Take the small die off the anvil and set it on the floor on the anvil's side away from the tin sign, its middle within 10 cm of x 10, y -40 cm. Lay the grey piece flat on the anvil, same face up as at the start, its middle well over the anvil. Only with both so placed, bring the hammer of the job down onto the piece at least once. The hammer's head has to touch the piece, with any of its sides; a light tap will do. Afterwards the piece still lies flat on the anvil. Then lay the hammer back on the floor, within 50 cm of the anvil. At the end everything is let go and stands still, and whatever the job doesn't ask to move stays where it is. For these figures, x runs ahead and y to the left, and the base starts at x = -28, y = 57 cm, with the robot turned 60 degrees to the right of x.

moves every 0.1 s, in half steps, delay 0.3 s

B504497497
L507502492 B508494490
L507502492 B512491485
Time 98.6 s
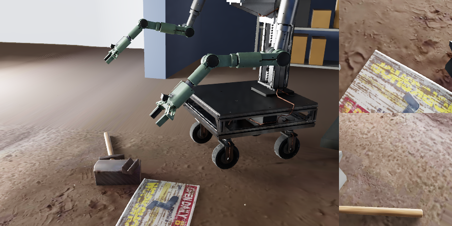C520 R403607777429567477471503596077e534564822 L484624571430568478470500595077e618567610 E500561

L504502493 B515489483
L501502496 B516488480
B516488479
B516488479
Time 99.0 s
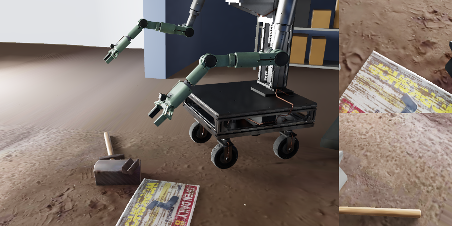C520 R401607780429567478472503596077e534564824 L481625573430568479471500596077e615567611 E500561

B516488479
B516488479
B517488479
B517489480
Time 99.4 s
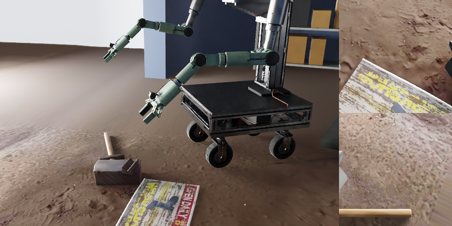C520 R399607789428567480476503597077e533564828 L471625580429568482475500597077e606567612 E500561

B517489479
B516489479
B516488479
B516488479
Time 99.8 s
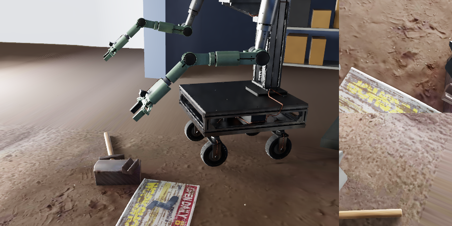C520 R397607799428567483480503598077e532564833 L460625587429568484479500598077e597567614 E500561

B516488479
B517488479
B517488479
B517488479
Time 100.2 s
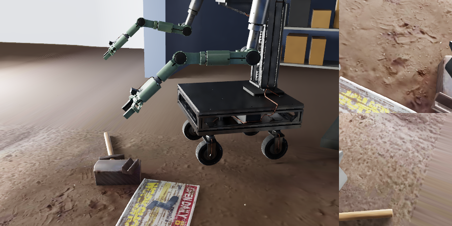C520 R395607809427567486483503599077e531564837 L450625595428568487482500598077e588567616 E500561

B517488479
B516488479
B516489479
B516489479
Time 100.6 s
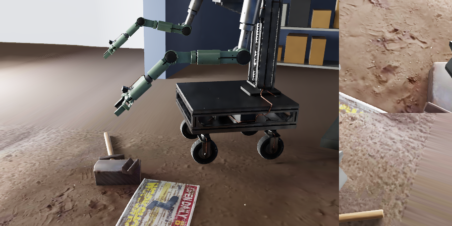C520 R393607819427567489487503599077e531564842 L440625603428568490486500599077e579567619 E500561

B516489479
B517488479
B517488479
B517488479
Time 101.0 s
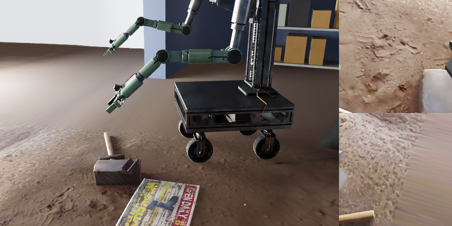C520 R393607829426567492491503600077e531564847 L431625611427568493490500600077e570567622 E500561

B517488479
B516489479
B516489479
B516489480
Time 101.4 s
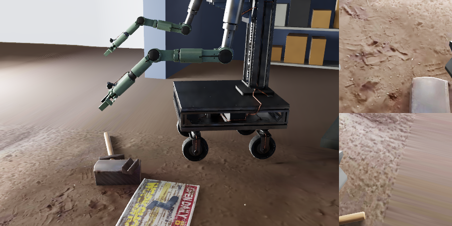C520 R392607839426567494495503600077e531564852 L422625620427568496494500600077e561567626 E500561

B516489479
B517488479
B517488479
B517488479
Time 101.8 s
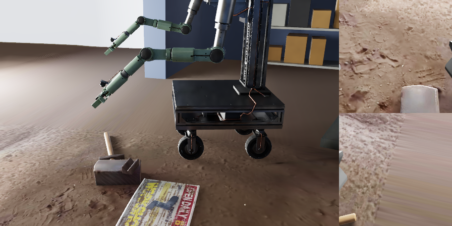C520 R392607849426567497499503600077e531564856 L413625629427568499498500600077e552567629 E500561

B517488479
B517489479
B516489479
B516489479
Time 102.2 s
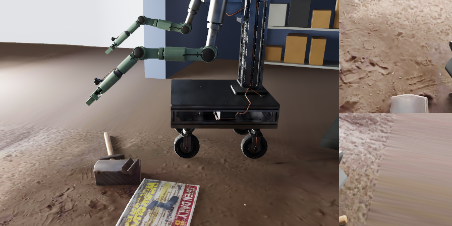C520 R392607859426567500503503600077e531564861 L405625639427568501502500600077e544567633 E500561

B516489479
B516489479
B517489479
B517489479
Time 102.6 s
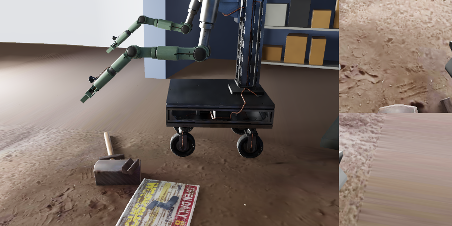C520 R392607870426567503507503600077e531564866 L396625648427568504506500600077e536567638 E500561

B517488479
B517488479
B517488479
B516489479
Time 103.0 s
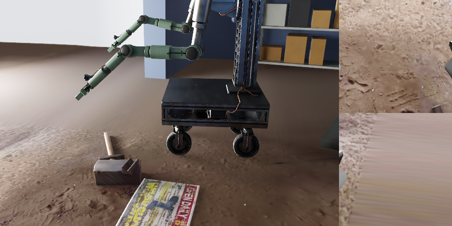C520 R393607880426567506510503599077e532564870 L389625658427568507509500600077e527567642 E500561

B516489479
B516489479
B517489479
B517489479
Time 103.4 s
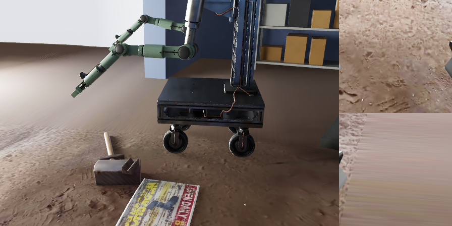C520 R395607890426567509514503599077e533564875 L382625669428568510513500599077e519567647 E500561

B517489479
B517489480
B516489479
B516489479
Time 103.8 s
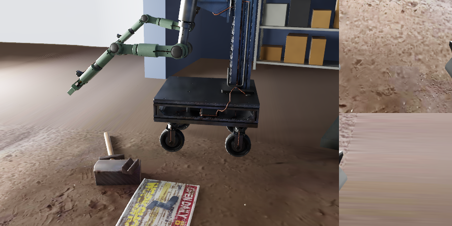C520 R396607900427567512518503598077e534564880 L375625679428568513517500599077e512567652 E500561

B512492485
B509495490
B505498494
hold
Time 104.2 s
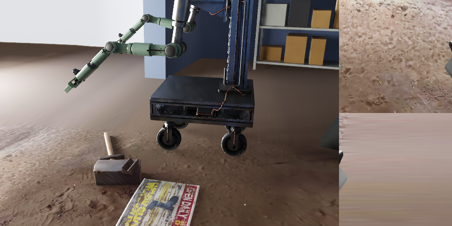C520 R398607909427567515522503598077e535564884 L368625690429568515521500598077e505567658 E500561

hold
hold
hold
hold
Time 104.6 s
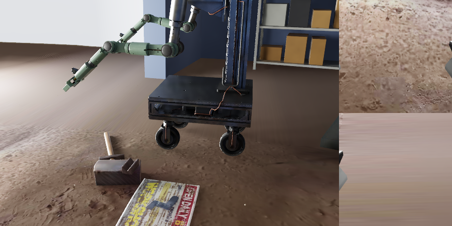C520 R400607913427567516523503597077e536564885 L366625694429568517523500597077e501567660 E500561

L503506493501498498500e500500500
L506522474503490495500e502502501
L513542450506478490500e505502505
L522564427508468484500e506502507
L534580410512460481500e506502507
L552592397513452478500e510502508
L567602392513448476500e511504512
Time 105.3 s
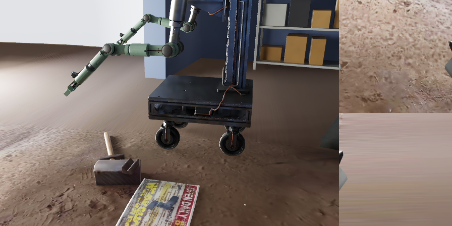C520 R400607913427567516524503597077e536564885 L368631686432572511511495599077e502567660 E500561

L583608390512444474500e509504512
L600608394513440476500e511504512
L613606404513438476500e511504514
L626602415511438477500e510502514
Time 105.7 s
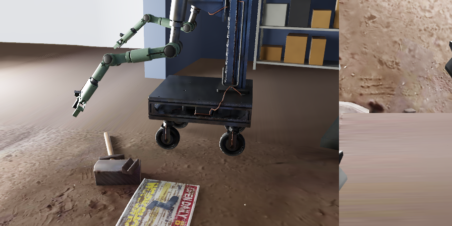C520 R400607913427567516524503597077e536564885 L381652664444583495471487595077e504567662 E500561

L631594428509442477500e511502514
L630584443508446480500e510502514
L624572458506450482500e509502512
L612560471505456485500e507502511
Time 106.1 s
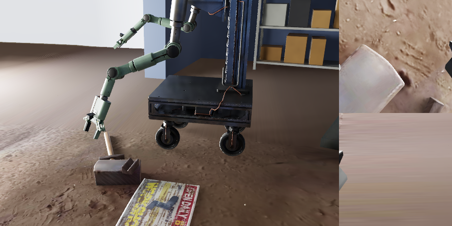C520 R400607913427567516523503597077e536564885 L406675643466592481429488569077e507568665 E500561

L594548482503464487500e506502509
L569532488502476489500e504502507
L540518495501486494500e503500503
L514506499e502500501
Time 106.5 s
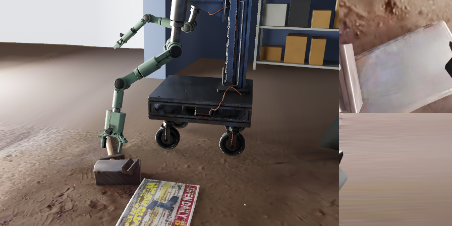C520 R400607913427567516523503597077e536564885 L432690634486596477408496538077e508568667 E500561

hold
hold
hold
hold
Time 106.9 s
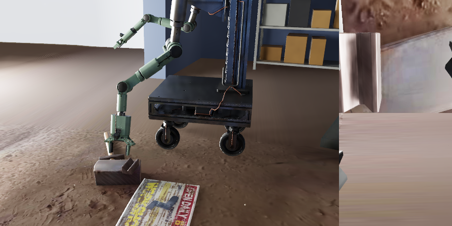C520 R400607913427567516523503597077e536564885 L439693633493597476404500529077e509568668 E500561

L525520509e514500505
L572556528e534500515
L582560536e537498518
L546530520e521500509
L509506504
hold
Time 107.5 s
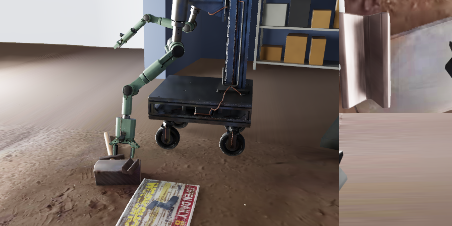C520 R400607913427567516524503597077e536564885 L448700638492597476404499529077e512568670 E500561

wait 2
L498512499500498500500
L498522499
L498522499
L498520499
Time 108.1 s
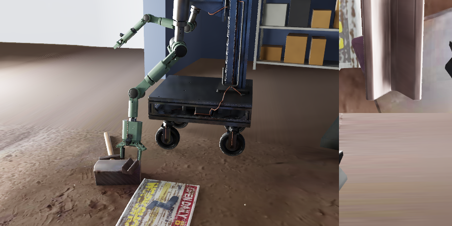C520 R400607913427567516524503597077e536564885 L453703639493597476404500529077e514568671 E500561

L498520499499500502500
L500514498
L500510500
L500512500e486500483
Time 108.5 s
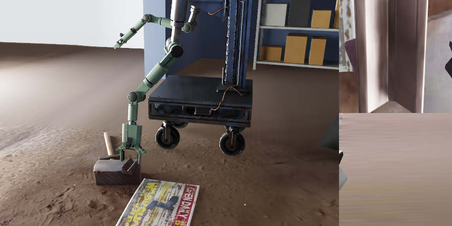C520 R400607913427567516524503597077e536564885 L452708638493597476404500528077e510568669 E500561

L500508500500500500460e489500486
L499502496500500498460
L500500500500500500460
L499500502500500500460
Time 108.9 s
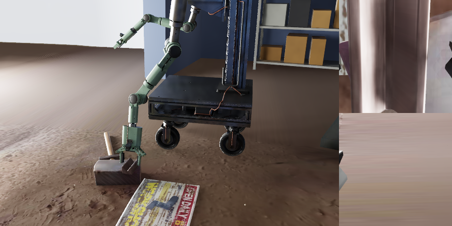C520 R400607913427567516524503597077e536564885 L451710638492597475404499528072e507568668 E500561

L500502502500500500460
L500500500500500500460
L500488500
L500476500
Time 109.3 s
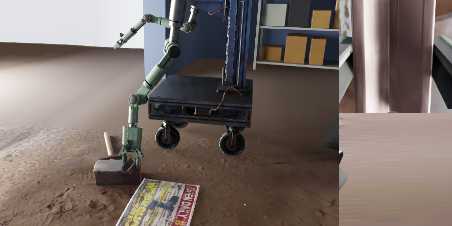C520 R400607913427567516524503597077e536564885 L452710638493597475404500527052e507568667 E500561

L502474500
L502474500
L504474499
L504486499e516498490
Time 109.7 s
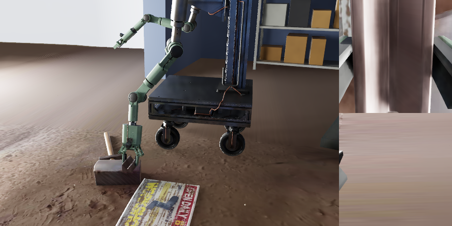C520 R400607913427567516524503597077e536564885 L452707639493597476404500527052e510568668 E500561

Le505498486
hold
hold
hold
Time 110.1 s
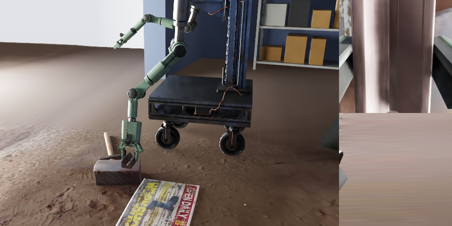C520 R400607913427567516524503597077e536564885 L452703639493597476404499527052e514568668 E500561

hold
hold
hold
L487500507500504500490
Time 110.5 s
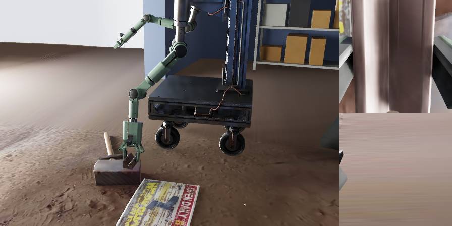C520 R400607913427567516524503597077e536564885 L453703638494597476404500527052e514568668 E500561

L478500511500508500490
L474500512500510500490
L481500508500506500490
L481502508500506500490
L476502512500510500490e486500485
L474500512500510500490e484500483
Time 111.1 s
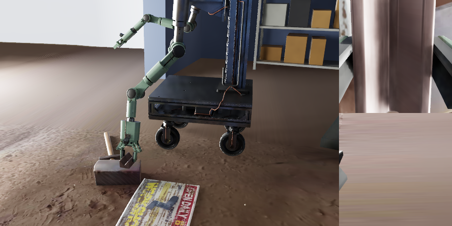C520 R400607913427567516523503597077e536564885 L450703640492597476405500531052e512568668 E500561

L485500506500506500490
L483502508500506500490
L477502514500508500490
L473500515500510500490
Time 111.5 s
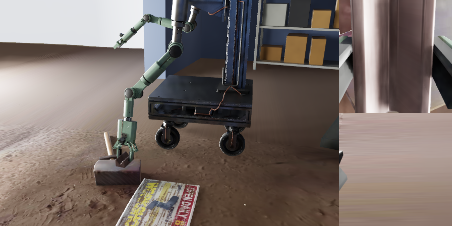C520 R400607913427567516523503597077e536564885 L445703642491597477407500537052e509568666 E500561

L481500508500508500490
L481500508500506500490
L478500511500508500490
L475500514500510502490e483498488
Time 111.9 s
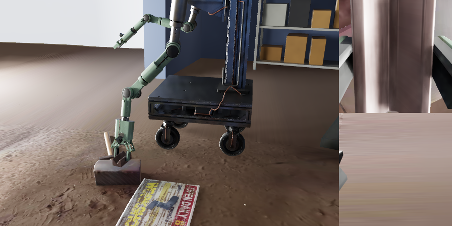C520 R400607913427567516523503597077e536564885 L441704645490597477410500543052e505568666 E500561

L482502510500506502490e487498487
L485502508500506500490
L478500511500510498490
L473500515500510500490
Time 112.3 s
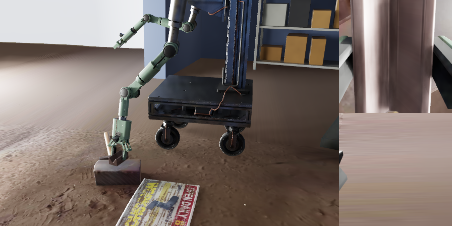C520 R400607913427567516523503597077e536564885 L436704647487597478412500548052e502568665 E500561

L479500509
L481500508500506500490
L478502511500510500490
L475502514500510500490
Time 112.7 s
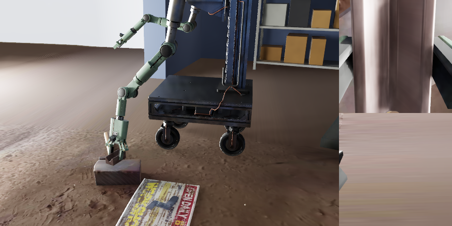C520 R400607913427567516523503597077e536564885 L432704649486597479415500553052e499567665 E500561

L480500511500506500490
L480500511500506500490
L476500512500510500490
L474500512500510500490
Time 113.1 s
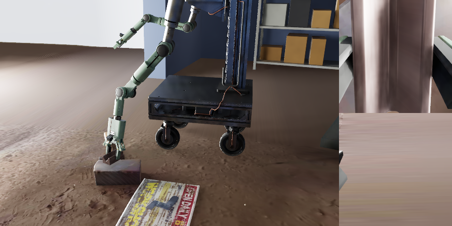C520 R400607913427567516523503597077e536564885 L428704651486597479418500558052e495567666 E500561

L481500508500506500490
L480500511500506500490
L477500514500508500490
L473500515500510502490e474494496
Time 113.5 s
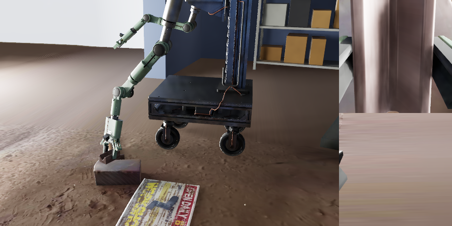C520 R400607913427567516523503597077e536564885 L424704653484597480422500563052e491566666 E500561

L479500509500508502490e482496494
L483500506500508500490
L478500511500508500490
L473500515500508500490
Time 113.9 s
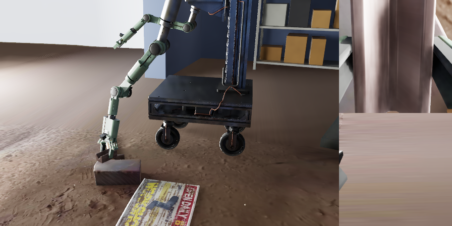C520 R400607913427567516523503597077e536564885 L419704656483597481426500567052e486566667 E500561

L480500511500506500490
L479500509500506500490
L476500512500510500490
L473500515500510500490
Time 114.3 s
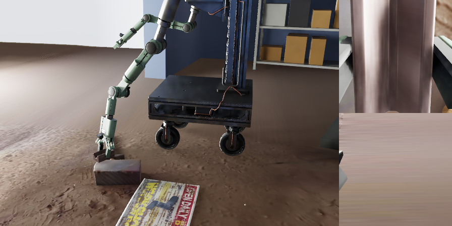C520 R400607913427567516523503597077e536564885 L415704658482597482430500571052e482564668 E500561

L478500511502506500490
L478500511500506500490
L477500514500508500490
L473500515500510500490
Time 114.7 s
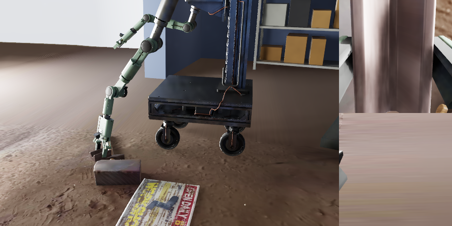C520 R400607913427567516523503597077e536564885 L410705660481597483434500575052e476563669 E500561

L478498509500508502490
L478498511500508502490e471488509
L478502511500508500490
L474502512500508500490
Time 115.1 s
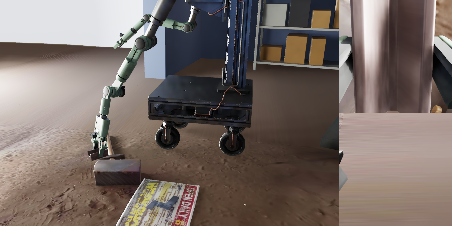C520 R400607913427567516523503597077e536565885 L406705662480597484439500579052e468560672 E500561

L476498512500508500490
L478502513500508500490
L477504514500508500490
L474506512500508500490
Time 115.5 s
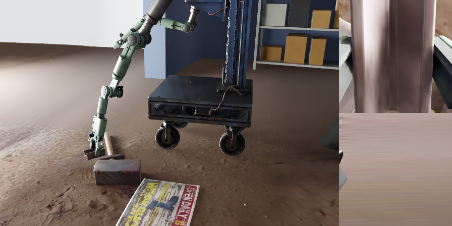C520 R400607913427567516523503597077e536565885 L401705664479597486444500583052e460557675 E500561

L480502509500506500490
L482504510502506500490
R500494500 L478508513500508500490
R500496500 L473508515500508502490
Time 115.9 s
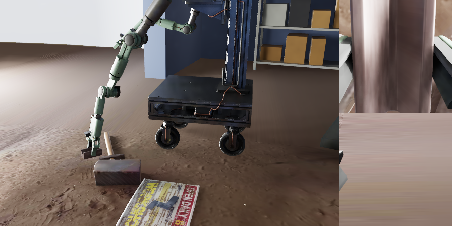C520 R400608912427567515523503597077e536568885 L397706667478597487449500586052e456557677 E500561

L482506510500506500490
R500494500 L481506508500504500490
R500492500 L478510511500506500490
R500494500 L476510512500508500490
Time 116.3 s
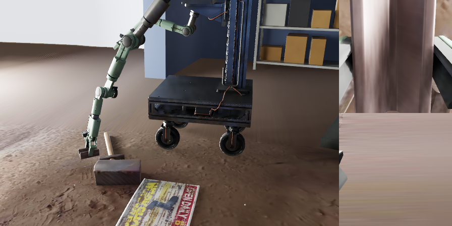C520 R400608912427567515523503597077e535571886 L393707669477597488454500589052e453559678 E500561

R500494500 L482508510
R500492500 L482508510500504502490
R500492500 L480512511500506500490e496520491
R500492500 L476514512502506500490e489522490
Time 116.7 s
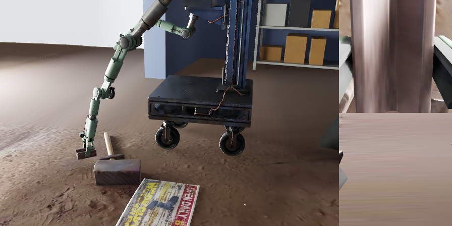C520 R400608912427567515523503597077e534575886 L389708671477597489458500591052e450561679 E500561

R500494500 L484510510
R500492500 L483510508500504500490
R502488500 L482514510500506500490e479512507
R500492500 L477516514500506500490
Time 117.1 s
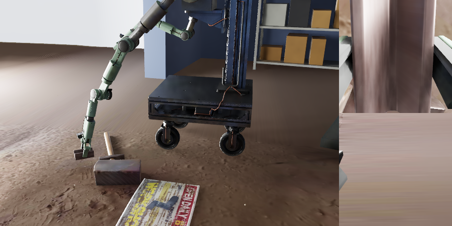C520 R400608912427567515523503597077e532579887 L385711673477597491462500592052e448564678 E500561

R500494500 L480510511
R500492500 L481510508500504502490
R502488500 L480514511500508500490e501526496
R500488500 L478516511500508500490e495528497
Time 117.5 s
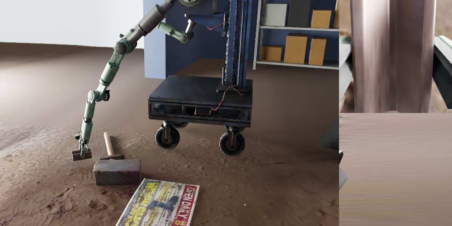C520 R400608912427567515523503597077e530584887 L381713675477597491465500594052e445567679 E500561

R500492500 L484512510
R502490500 L483510508500504500490
R502490500 L478512511500506500490
R500490500 L477516514500506500490
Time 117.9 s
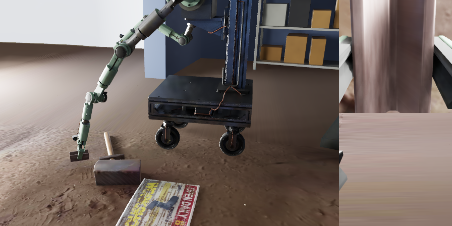C520 R400609912427567515523503597077e528588888 L378716677476597493470500595052e444571679 E500561

R500490500 L484512510
R500490500 L484512510500504502490
R502486500 L484514510500506500490
R500490500 L478516511502506500490
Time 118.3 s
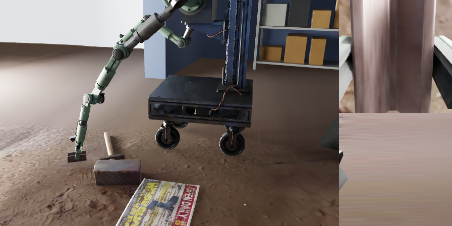C520 R400608912427567515523503597077e525593889 L373718679476597493474500597052e441574679 E500561

R500492500 L481510508
R500490500 L482510510500504500490
R502486500 L482514510500508500490e481514505
R500492500 L477516514500508500490
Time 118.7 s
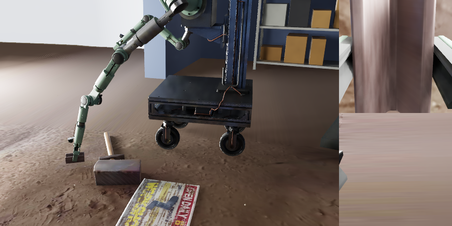C520 R399609912427567515523503597077e523597890 L370721681475597495478500597052e440579679 E500561

R500490500 L481510508
R500490500 L482510510500504502490
R502488500 L480514513500506500490e500530498
R500488502 L477516514500506500490e494532499
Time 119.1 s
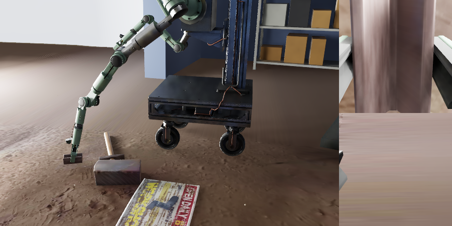C520 R400609912428567515523503597077e519602891 L366723683475597496482500598052e437582680 E500561

R500490500 L481512508
R502488500 L491516504
R502486500 L493524504500502500490
R500488500 L495526503
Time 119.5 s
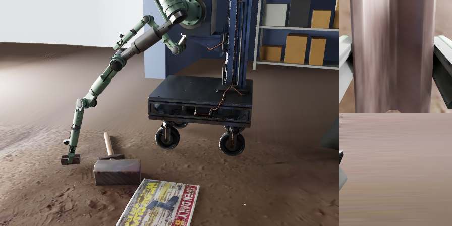C520 R400609913428567515523503597077e515606892 L363726685475597497485500599052e436587680 E500561

R500488500 L495522503
R500488500 L499518502
R500488500 L499510502500502500524
R502488500 L498502500500502500524
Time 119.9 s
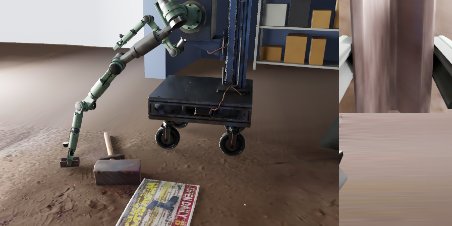C520 R400609912427567515523503597077e512609893 L361730686475597497487500599052e435592680 E500561

R502488500 L498500500502500500523
R500492500 L500500502502500500509
R500496500
hold
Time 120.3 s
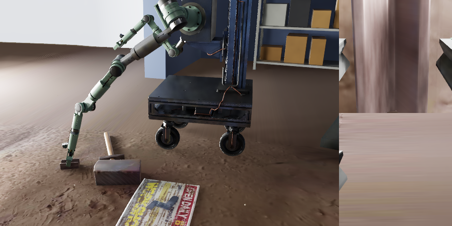C520 R400608913427567515523503597077e510610894 L360731686474597497488500599071e436594680 E500561

hold
L502490501
L506478501
L504468501
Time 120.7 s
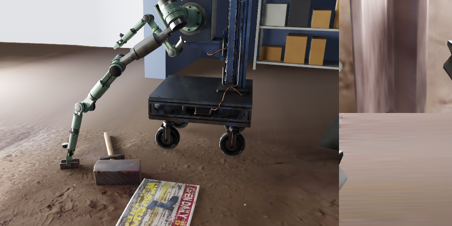C520 R400607913428567515523503597077e510610894 L360731686474597497488500599075e434592680 E500561

L496466501
L502470501
L504472501
L504472501
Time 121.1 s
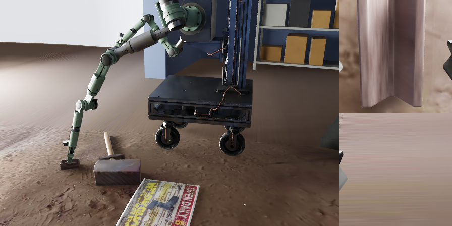C520 R400607912428567515523503597077e510610894 L362727686475597498487499599075e425580683 E500561

L502484500
L498494499
hold
L503500497
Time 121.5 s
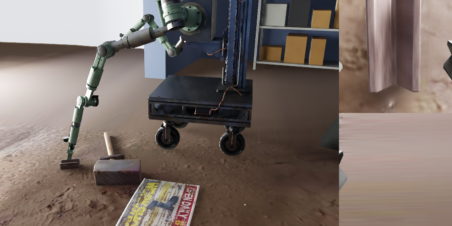C520 R400607912427567515523503597077e510610894 L362722686474597497488500599075e421571687 E500561

hold
hold
hold
hold
hold
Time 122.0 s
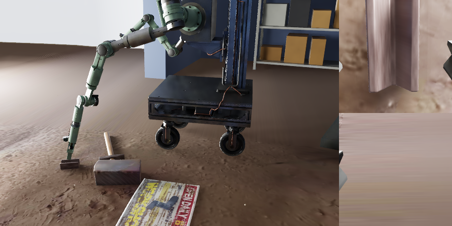C520 R400607912427567515523503597077e510610894 L362721686474597497488500599075e420570687 E500561

hold
L498502499500498500500e503504503
L490500494498494500500e504508499
L483500488498488500500e504512489
L473496482498486500500e506518482
L473494473498480500500e507522478
L471492466500474498500e510526473
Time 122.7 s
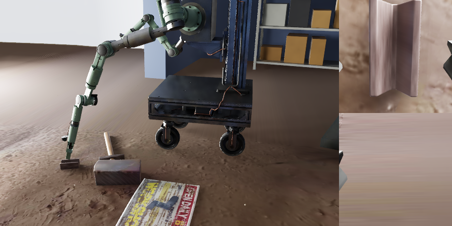C520 R400607912427567515523503597077e510610894 L360720685474596496484500599075e421571687 E500561

L471488455499472496500e513532468
L477482448501468496500e515530466
L485478438501464494500e514530464
L490470430503462493500e518532463
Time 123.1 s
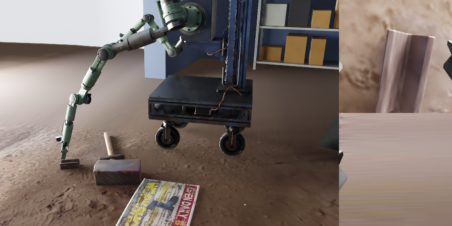C520 R400607912427567515523503597077e510610894 L353718679475596491468501595075e422576682 E500561

L497466427506462492500e522532462
L511462425508462490500e522530462
L517458426508464490500e523532460
L523452425510464491500e527532465
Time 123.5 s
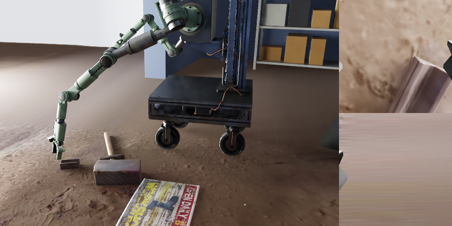C520 R400607913427567516523503597077e509610894 L350712666483598487444501583075e426583675 E500561

L528450426511466493500e524522463
L535454438510472491500e522520464
L535458440510476491500e517516469
L529460450509478496500e517514475
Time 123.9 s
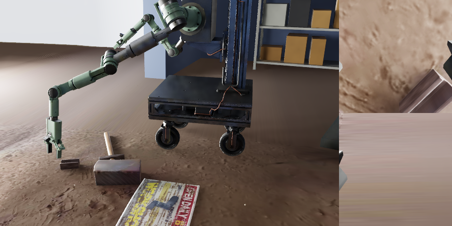C520 R400607913427567516523503597077e510610894 L353703651493599491424500564075e430589667 E500561

L528466461507482496500e518516481
L525478474507488496500e511508487
L515488484504494499500e506506492
L503494493e503502497
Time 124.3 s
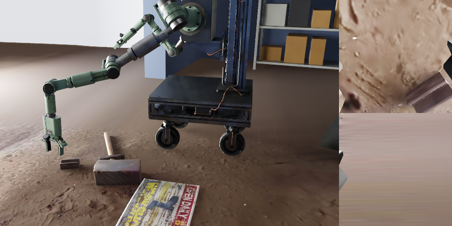C520 R400607913427567516523503597077e509610894 L360694639498600497413500550075e434592661 E500561

hold
hold
hold
hold
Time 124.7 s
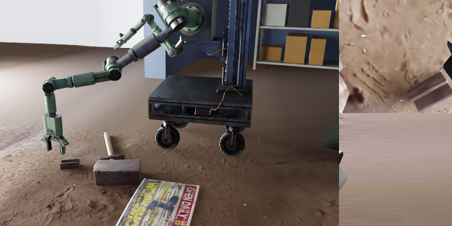C520 R399607913427567516523503597077e509610894 L362691636499600500411499545075e436594659 E500561

L505504495e503502497
L515516478496498501500e514512490
L530530454492496502500e531524482
L547544429488494501500e545534473
L561556411486492501500e561542463
L576560398484494504500e580550456
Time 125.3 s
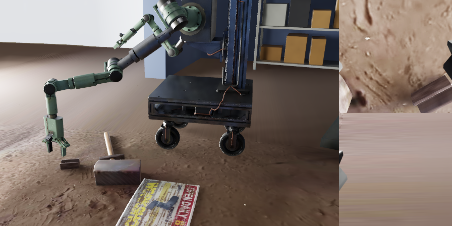C520 R400607913427567516523503597077e509610894 L364694633498600498411499545075e438596657 E500561

L591562390481494505500e599554450
L606562384481494505500e614550444
L620556383482498504500e627544439
L630550391482500504500e639534436
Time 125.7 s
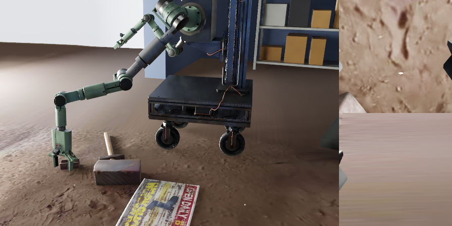C520 R400607913427567516524503597077e510610894 L377705614496599487408501540075e452605650 E500561

L641544400484502504500e651522435
L651538417488506503500e657506436
L656530432490506502500e662490437
L664524448494506501500e660474439
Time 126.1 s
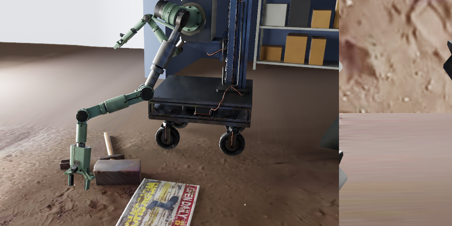C520 R400607913427567516524503597077e510610894 L401716591492596474408502539075e479613637 E500561

L671518465500508500500e657458444
L680512479503506497500e652444449
L674502497505504497500e640434458
L671494509507502496500e629426465
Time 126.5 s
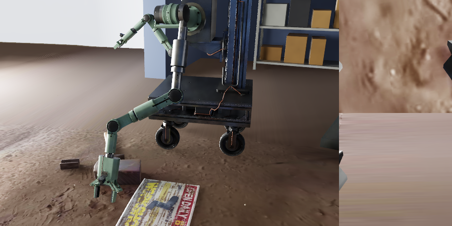C520 R400607913427567516524503597077e510610894 L433722578487594470410501543075e512611624 E500561

L663490519509500496500e615422473
L652484525511498495500e600422478
L636480529511496493500e585424484
L616478528509496494500e567432488
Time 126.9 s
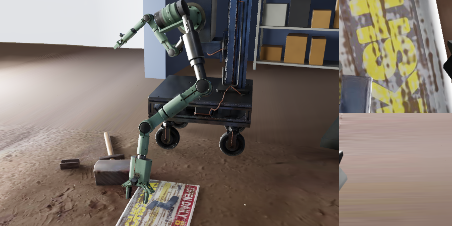C520 R400607913427567516523503597077e510610894 L469723579488596475411500545075e541597615 E500561

L594480525507496496500e554442493
L568484519505496497500e538456495
L540490511e520474497
L515496503e510490500
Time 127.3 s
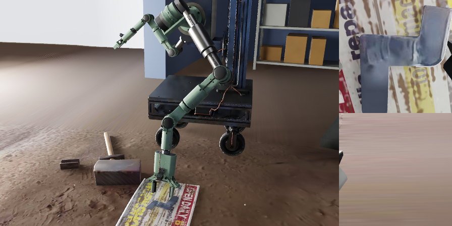C520 R400607913427567516523503597077e509610894 L495719585491598482410500543075e558583612 E500561

L504498499
hold
hold
hold
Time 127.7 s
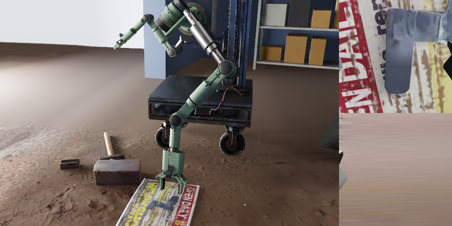C520 R399607912427567515523503597077e509610894 L503717587493598484409500541075e562578611 E500561

L501508504504502499500e493500496
L506528515509502496500e479508489
L510546524515502492500e464520486
L506554527519504492500e453526484
L499550523517502494500e449526485
L495542515513500495500e456522488
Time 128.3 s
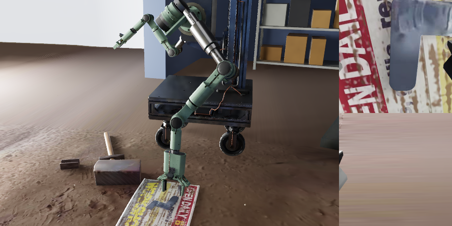C520 R399607912427567515523503597077e509610894 L506721589496599489409501542075e560579610 E500561

L492524508508500498500e470514493
L493508504e489504496
hold
hold
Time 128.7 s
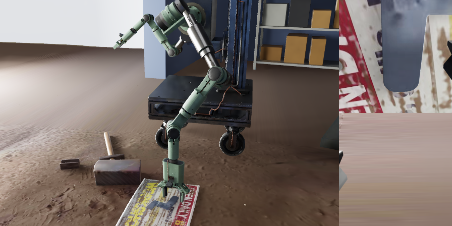C520 R399607912427567515523503597077e509610894 L506731593500600500410500544075e551584607 E500561

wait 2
L499502502
L495504505498502499500
L497504503498502499460
L500502500500500500460
L500500500500500500460
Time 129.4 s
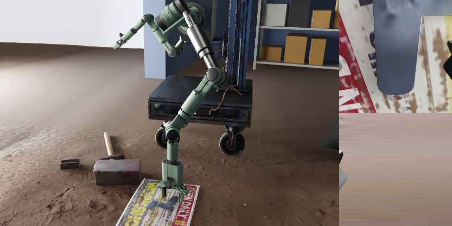C520 R399607912427567515523503597077e509610894 L505732594500600500410500544075e550585607 E500561

L500498500500500500460
L500498500500500500466
L500500500500500500466
L502500500500500500466
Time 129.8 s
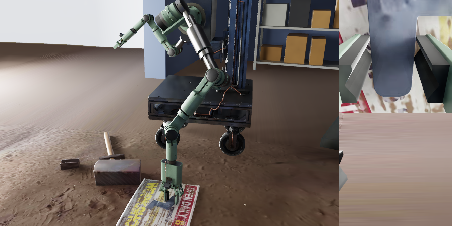C520 R399607912427567515523503597077e509610894 L504732594500600500411500545035e549585607 E500561

L500488500
L500476500
L500472500
L501472498
L501470498
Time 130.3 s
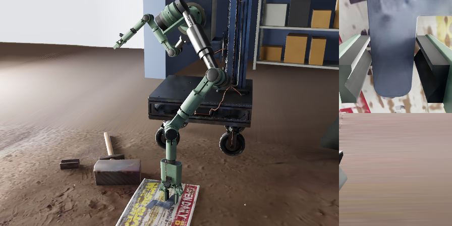C520 R399607912427567516523503597077e509610894 L504731595500600501411500545035e550585607 E500561

L501482498
L501496498
hold
hold
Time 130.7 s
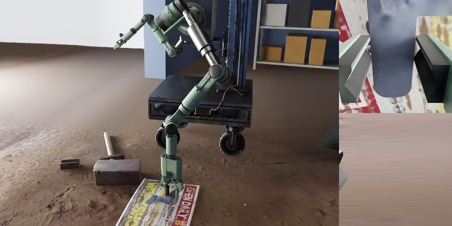C520 R399607912427567516523503597077e509610894 L504725595500600501411500545035e552581606 E500561

L459490518502508501490e481502490
L364466561507528504490e435510470
L281430600508548508490e386514453
L263400619507558511490e363508448
L310392604502554508490e373498458
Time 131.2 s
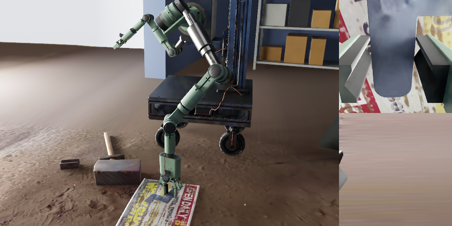C520 R399607912427567515523503597077e509610894 L498723598501600502413500549035e548580603 E500561

L382422568499536506490e414494475
L454468523499514502490e465496490
L494494501
hold
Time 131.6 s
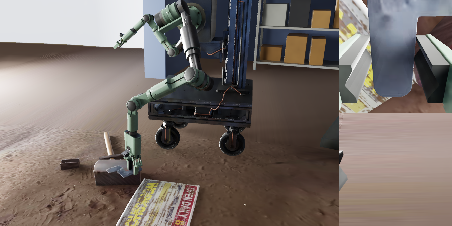C520 R400607913427567516523503597077e509610894 L454703620495600506438492578035e525582595 E500561

hold
hold
hold
L495508530498512499490e487520513
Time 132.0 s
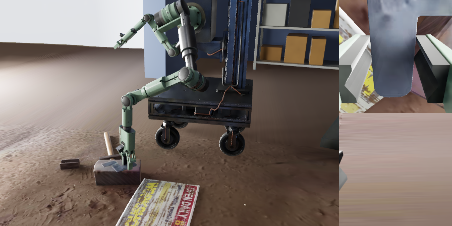C520 R400607913427567516524503597077e510610894 L451701622495600506442492581035e520582594 E500561

L481522593495536495490e453562542
L460522635492552494490e423586566
L458510609491542498490e431568557
L476500549496518501490e467528526
L494498510
hold
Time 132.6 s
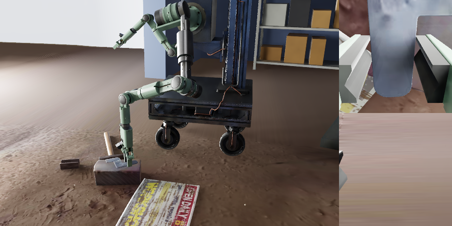C520 R399607912427567515523503597077e509610894 L448705640501600502464498593035e512593602 E500561

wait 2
L500512500
L500522500
L500518500
L498514500
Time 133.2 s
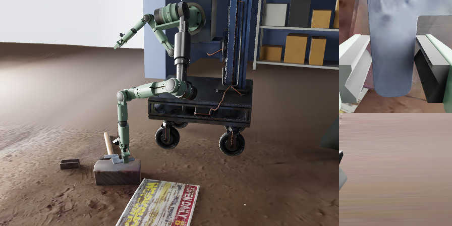C520 R400607913427567516524503597077e510610894 L445705645500600501469499595035e507596605 E500561

L498516500
L498514500
L500510502
L500504500500500498515
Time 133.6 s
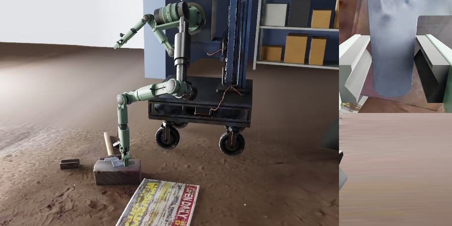C520 R400607913427567516524503597077e510610894 L446709644500600501469499595035e507597606 E500561

L500502500500500498515
L499500502500500500514
L500500502500500500507
hold
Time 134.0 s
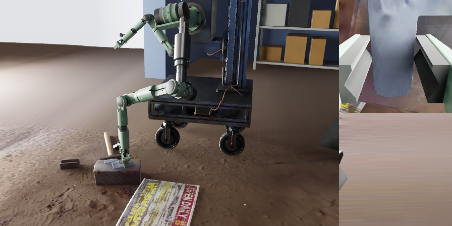C520 R400607913427567516524503597077e510610894 L445711644500600500469500595039e507598607 E500561

hold
hold
L500488500500500500528
L500476500500500500528
L500472498500500500520
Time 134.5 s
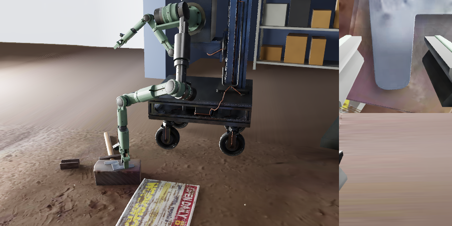C520 R400607913427567516524503597077e510610894 L445711644500600500469500595048e507598607 E500561

L500472498500500500505
L500472498
L500474500
L502486500
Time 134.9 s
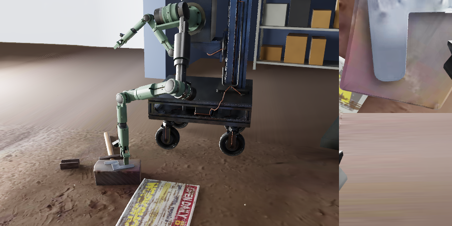C520 R400607913427567516524503597077e510610894 L445707645500600500470500595075e506597606 E500561

hold
hold
hold
hold
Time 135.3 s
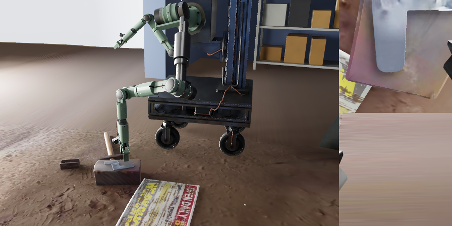C520 R400607913427567516524503597077e510610894 L445703645500600500470500595075e506595604 E500561

L497502505500506500500e494502501
L491504523502518500500e485508508
L480508544504532501500e473514515
L474510564504544501500e460518522
L469510575505556503500e449522529
L462510581505562503500e444522534
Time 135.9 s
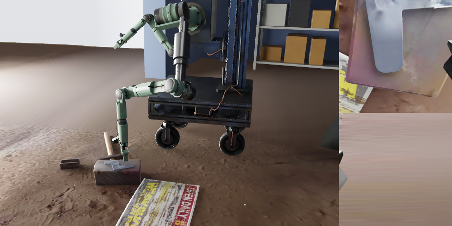C520 R400607913427567516523503597077e510610894 L444703647501600501479499598075e505596605 E500561

L462508581503562503500e441520537
L459502580503562505500e442516534
L465502570501558506500e448512533
L469500561501548506500e454508529
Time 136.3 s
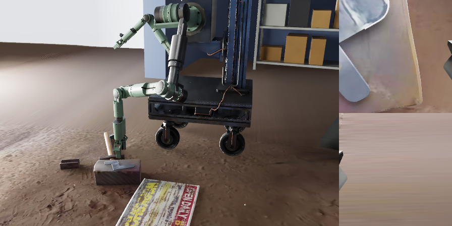C520 R399607913427567516523503597077e509610894 L438706662500600504523496597075e495600611 E500561

L474498545501538504500e464506523
L484500526500522502500e479504515
L495500512500506502500e491500506
hold
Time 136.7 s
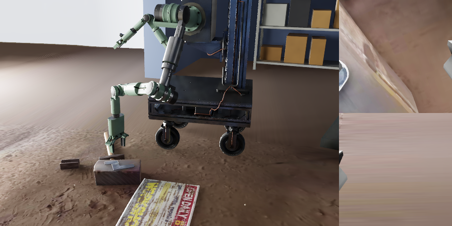C520 R400607913427567516523503597077e509610894 L431706676498600505560497580075e485603617 E500561

hold
hold
hold
L496504509500506498500e492504510
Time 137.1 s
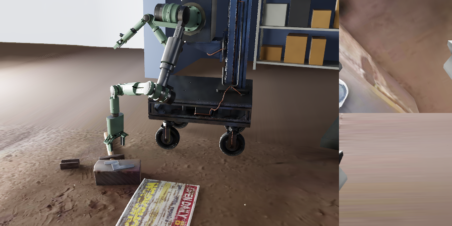C520 R400607913427567516523503597077e509610894 L430706679498600506565497576075e482604620 E500561

L488518536500518498500e475514535
L475530568498532499500e456524564
L463536595498544499500e441528590
L454532611498550500500e432524606
L451520614498552500500e431514610
L448510604496548501500e437506607
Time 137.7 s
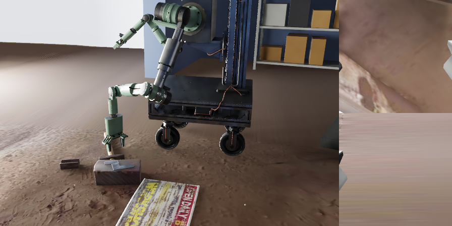C520 R399607912427567515523503597077e509610894 L427711687500600504578497563075e476607629 E500561

L456502584497538503500e451498588
L470496554499524502500e469496552
L489498521499508502500e489498521
L497498505
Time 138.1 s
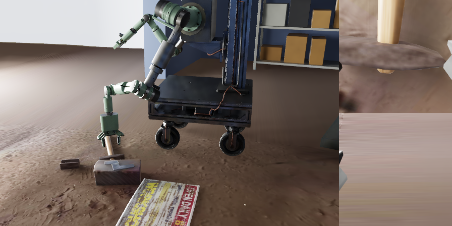C520 R399607913427567515523503597077e509610894 L417716710501600501595499530075e463610650 E500561

hold
hold
hold
L501522498e504502507
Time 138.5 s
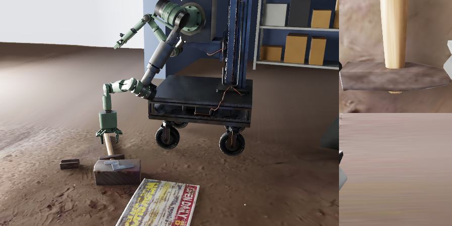C520 R400607913427567516524503597077e510610894 L414716715500600501597500523075e459609656 E500561

L506564490500496500500e511510520
L508568490e514512523
L504534493e507506513
L502506500
hold
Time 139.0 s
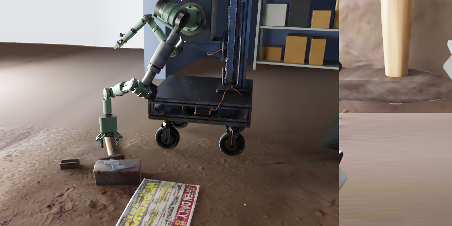C520 R400607913427567516524503597077e510610894 L414723714500600500597500525075e460610658 E500561

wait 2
L500512500
L500524500
L500520502
L501518504
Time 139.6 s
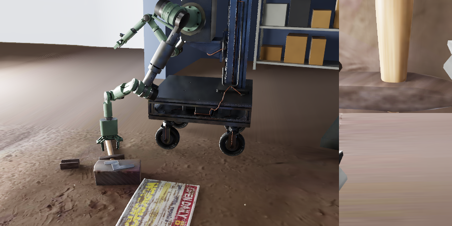C520 R400607913427567516524503597077e510610894 L415727714500600500597500525075e461611660 E500561

L500520502501500498500
L499516502
L499512502
L500506502500500500460
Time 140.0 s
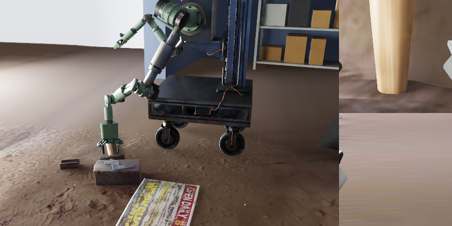C520 R400607913427567516524503597077e510610894 L415732713500600500597500525075e462611662 E500561

L500502500500500500460
L500500500500500500460
L500500500500500500460
L500500502500500500471
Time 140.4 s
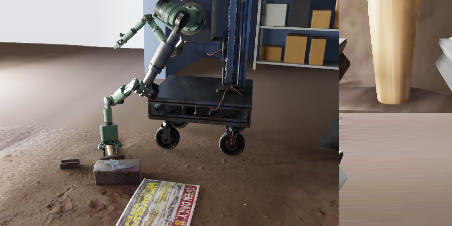C520 R400607913427567516524503597077e510610894 L415734713501600500597499525056e461612664 E500561

L500498502500500500471
L500498500500500500471
L500488500
L500476500
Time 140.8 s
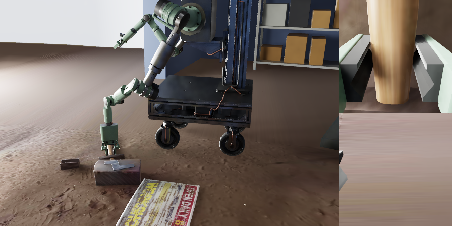C520 R400607913427567516524503597077e510610894 L415734713501600500597499525031e461612664 E500561

L498472500
L498472499
L500472498
L498470499
L498474499
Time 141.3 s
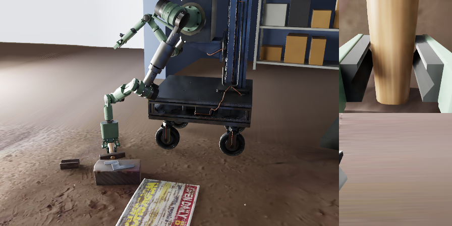C520 R400607913427567516524503597077e510610894 L416730714502600500597498525031e461611662 E500561

L498488500
hold
hold
hold
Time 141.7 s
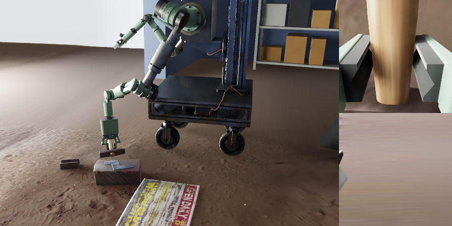C520 R400607913427567516524503597077e510610894 L416725714502600500597498525031e461611658 E500561

hold
L507492496502500500490e506502490
L526480488507500494490e521504466
L544462471512502489490e540508443
L552440451516502488490e558508422
L547422431516502490490e567502410
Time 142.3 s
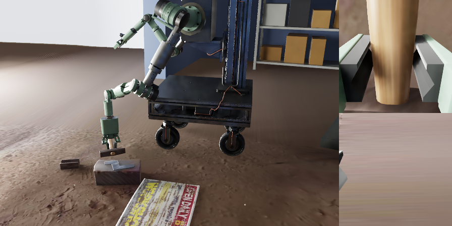C520 R400607913427567516524503597077e510610894 L418723713503600502597497525031e463611656 E500561

L536412417515502494490e569496411
L525412416512502499490e565490421
L517426424509504502490e553488438
L511456450e532490462
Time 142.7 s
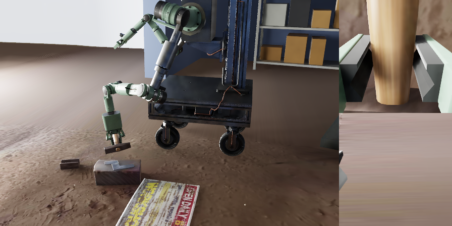C520 R400607913427567516524503597077e510610894 L427709702510599513597487521031e474612640 E500561

L504484481e511496487
L501498498
hold
hold
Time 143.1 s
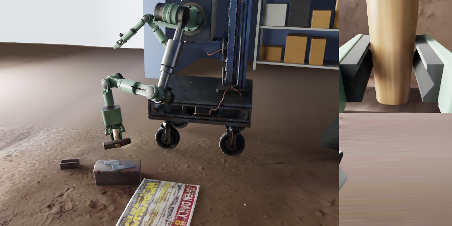C520 R399607913427567515523503597077e509610894 L430696688509598518597487519031e484610628 E500561

hold
hold
L534504453496498491490e512488473
L594508367486496475490e534462424
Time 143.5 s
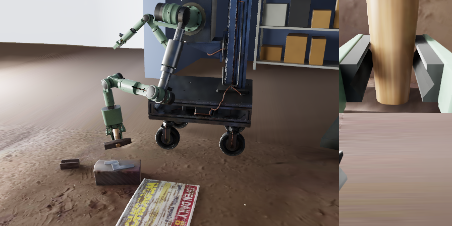C520 R399607912427567515523503597077e509610894 L430696688509598518597487519031e485609627 E500561

L607506352483496473490e536454418
L556500423491498488490e521476458
L509498486
hold
hold
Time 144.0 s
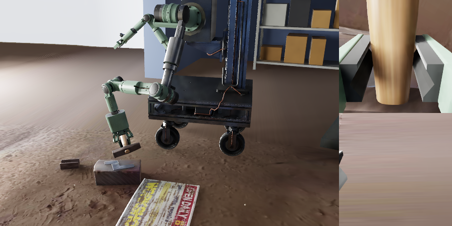C520 R399607913427567516523503597077e510610894 L445697667523597510594476523031e489604617 E500561

hold
hold
L500512500
L500524500
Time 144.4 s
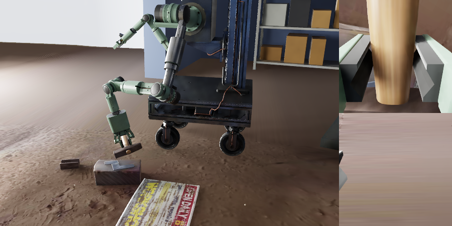C520 R399607912427567515523503597077e509610894 L446697666523597511594476523031e491604616 E500561

L502526500
L500526500
L500528500
L500528502501500498490
L500526502
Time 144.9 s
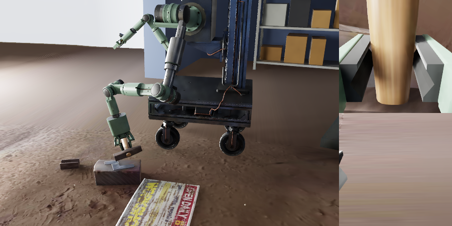C520 R399607912427567515523503597077e509610894 L446701666522597511594476523031e491605617 E500561

L500522502
L500498500
L500478500
L500474500
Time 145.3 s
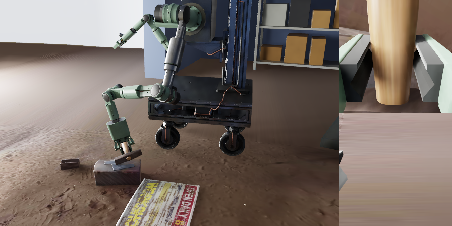C520 R399607912427567515523503597077e509610894 L446707666523597512594474523031e490606619 E500561

L500472500
L501472498
L502472500
L500474500
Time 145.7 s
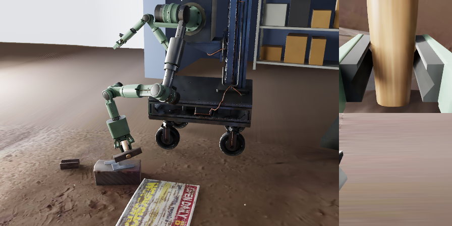C520 R399607912427567515523503597077e509610894 L446703667523597511594475522031e490605618 E500561

L500480500
L502490500
hold
hold
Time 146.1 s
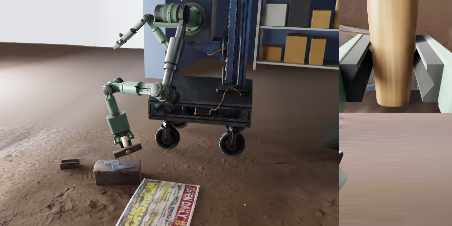C520 R399607912427567515523503597077e509610894 L446698667523597511594475522031e490604616 E500561

hold
L468496548506500507490e487514526
L410484642519502520490e464540574
L400476663523502521490e458540584
L450484585513502511490e477518544
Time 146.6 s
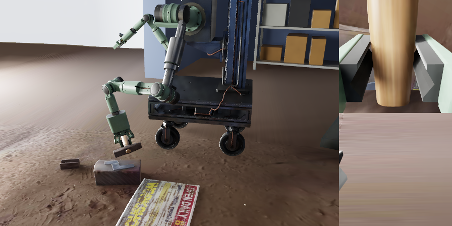C520 R399607912427567515523503597077e509610894 L445697668523597512594475522031e489604617 E500561

L490496517
hold
hold
hold
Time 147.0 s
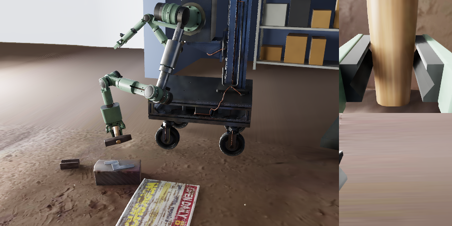C520 R400607914427567516524503597077e510610894 L430693692512597523597483518031e483610629 E500561

hold
L495508503498498500490e496504509
L481534515494494501490e491514533
L464564531490492502490e484524561
L456582548489492505490e478528588
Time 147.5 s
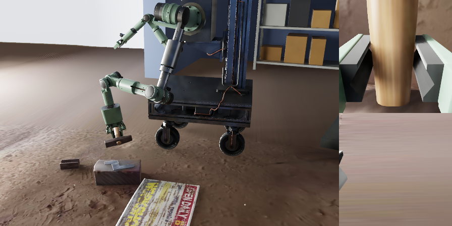C520 R400607913427567516524503597077e510610894 L431694691513597522597483519031e483611630 E500561

L457590560485492508490e479528604
L462586564481496508490e477524610
L467574569484504510490e477516610
L474558566486506509490e482508601
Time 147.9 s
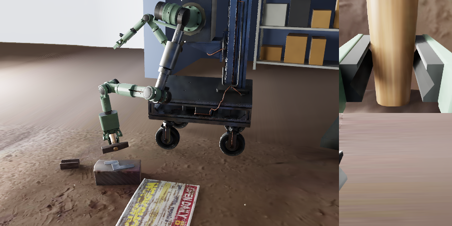C520 R399607913427567516523503597077e509610894 L423709697509599514596488527031e480615643 E500561

L482540554487506507490e486502581
L489520533491506506490e491500549
L495506514e496500517
L499500502
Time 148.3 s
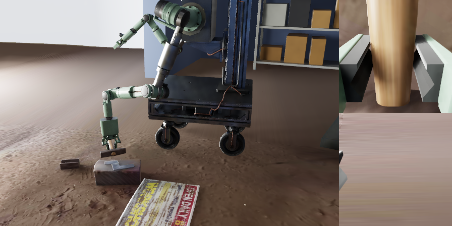C520 R399607913427567516523503597077e509610894 L418724711503600503596496527031e476618664 E500561

hold
hold
hold
L498512499
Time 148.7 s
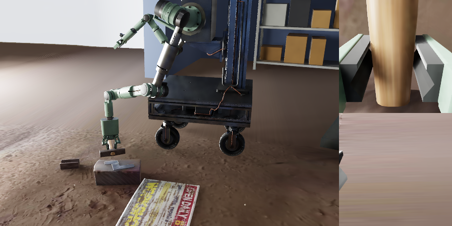C520 R400607913427567516524503597077e510610894 L417726714501600500597499524031e475618670 E500561

L497524497500500498490
L500522498
L498518500
L498520500
L498512499
L500508500
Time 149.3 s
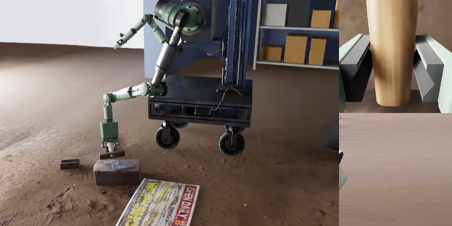C520 R400607913427567516524503597077e510610894 L416730713501600500597499525031e474618671 E500561

L500510500
L500506500502498500520
L500500500502498500520
L500500500500500500518
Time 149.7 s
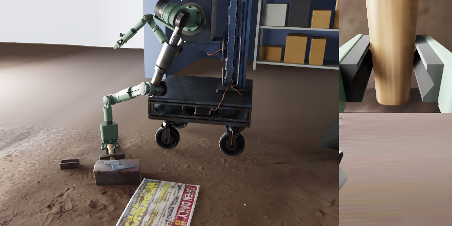C520 R400607913427567516524503597077e510610894 L416733713501600500597499525031e473618672 E500561

L502502500500500500507
hold
hold
hold
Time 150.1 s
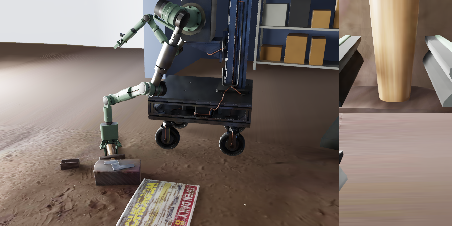C520 R400607913427567516524503597077e510610894 L415733714501600501597499525048e473617672 E500561

L502488500500500500527
L500476500500500500527
L501474498498500500520e495498481
L501474498498500500505e495498481
L499474496
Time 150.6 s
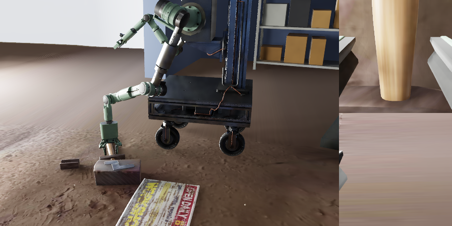C520 R400607913427567516524503597077e510610894 L415731715501600501597499524063e473617672 E500561

L501476498
L502486500
hold
hold
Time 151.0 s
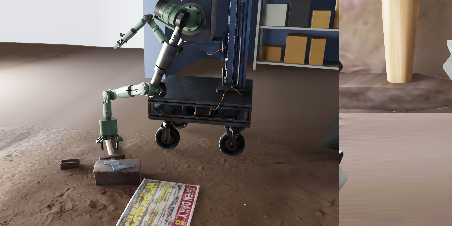C520 R400607913427567516524503597077e510610894 L414725714500600500597500524075e472617669 E500561

hold
L499484502e499500496
L498444507e500498490
L498404507e498498484
L499382502e499498480
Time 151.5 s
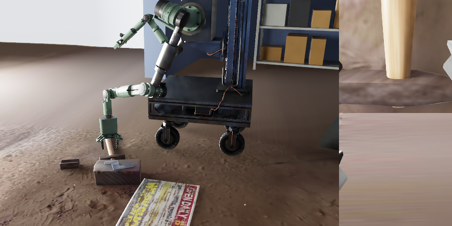C520 R400607913427567516524503597077e510610894 L414723714500600500597500524075e473617668 E500561

L504390491e500498482
L504426493e499498488
L503474495e499500496
L501496498
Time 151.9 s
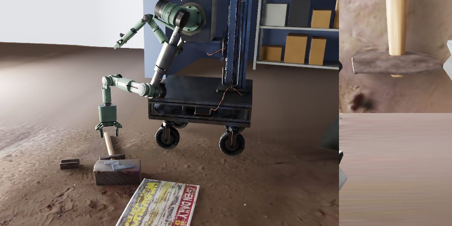C520 R400607913427567516524503597077e510610894 L414702715500600500597500524075e472617665 E500561

hold
hold
hold
hold
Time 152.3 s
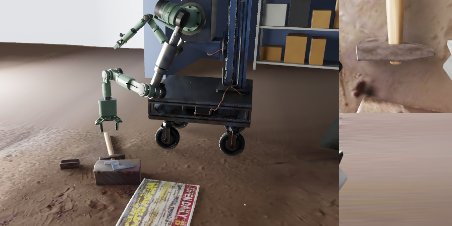C520 R400607913427567516524503597077e510610894 L415696714500600500597500524075e473617663 E500561

hold
hold
hold
hold
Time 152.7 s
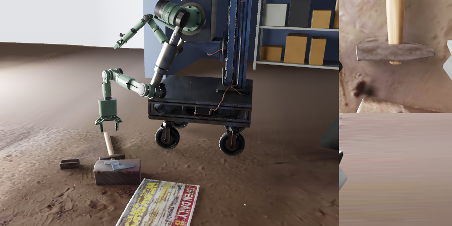C520 R400607913427567516524503597077e510610894 L415696714500600500597500524075e473617663 E500561

hold
hold
hold
hold
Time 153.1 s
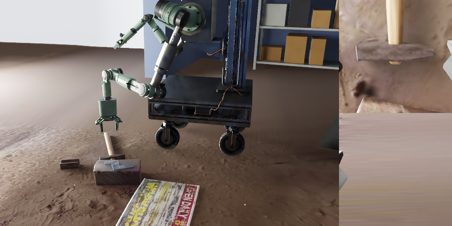C520 R400607913427567516524503597077e510610894 L415696714500600500597500524075e473617663 E500561

hold
hold
hold
hold
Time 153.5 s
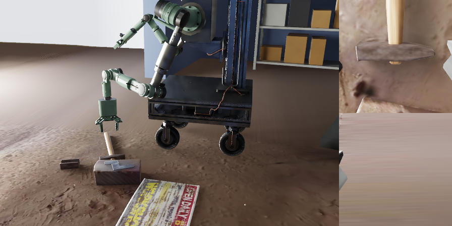C520 R400607913427567516524503597077e510610894 L415696714500600500597500524075e473617663 E500561

done
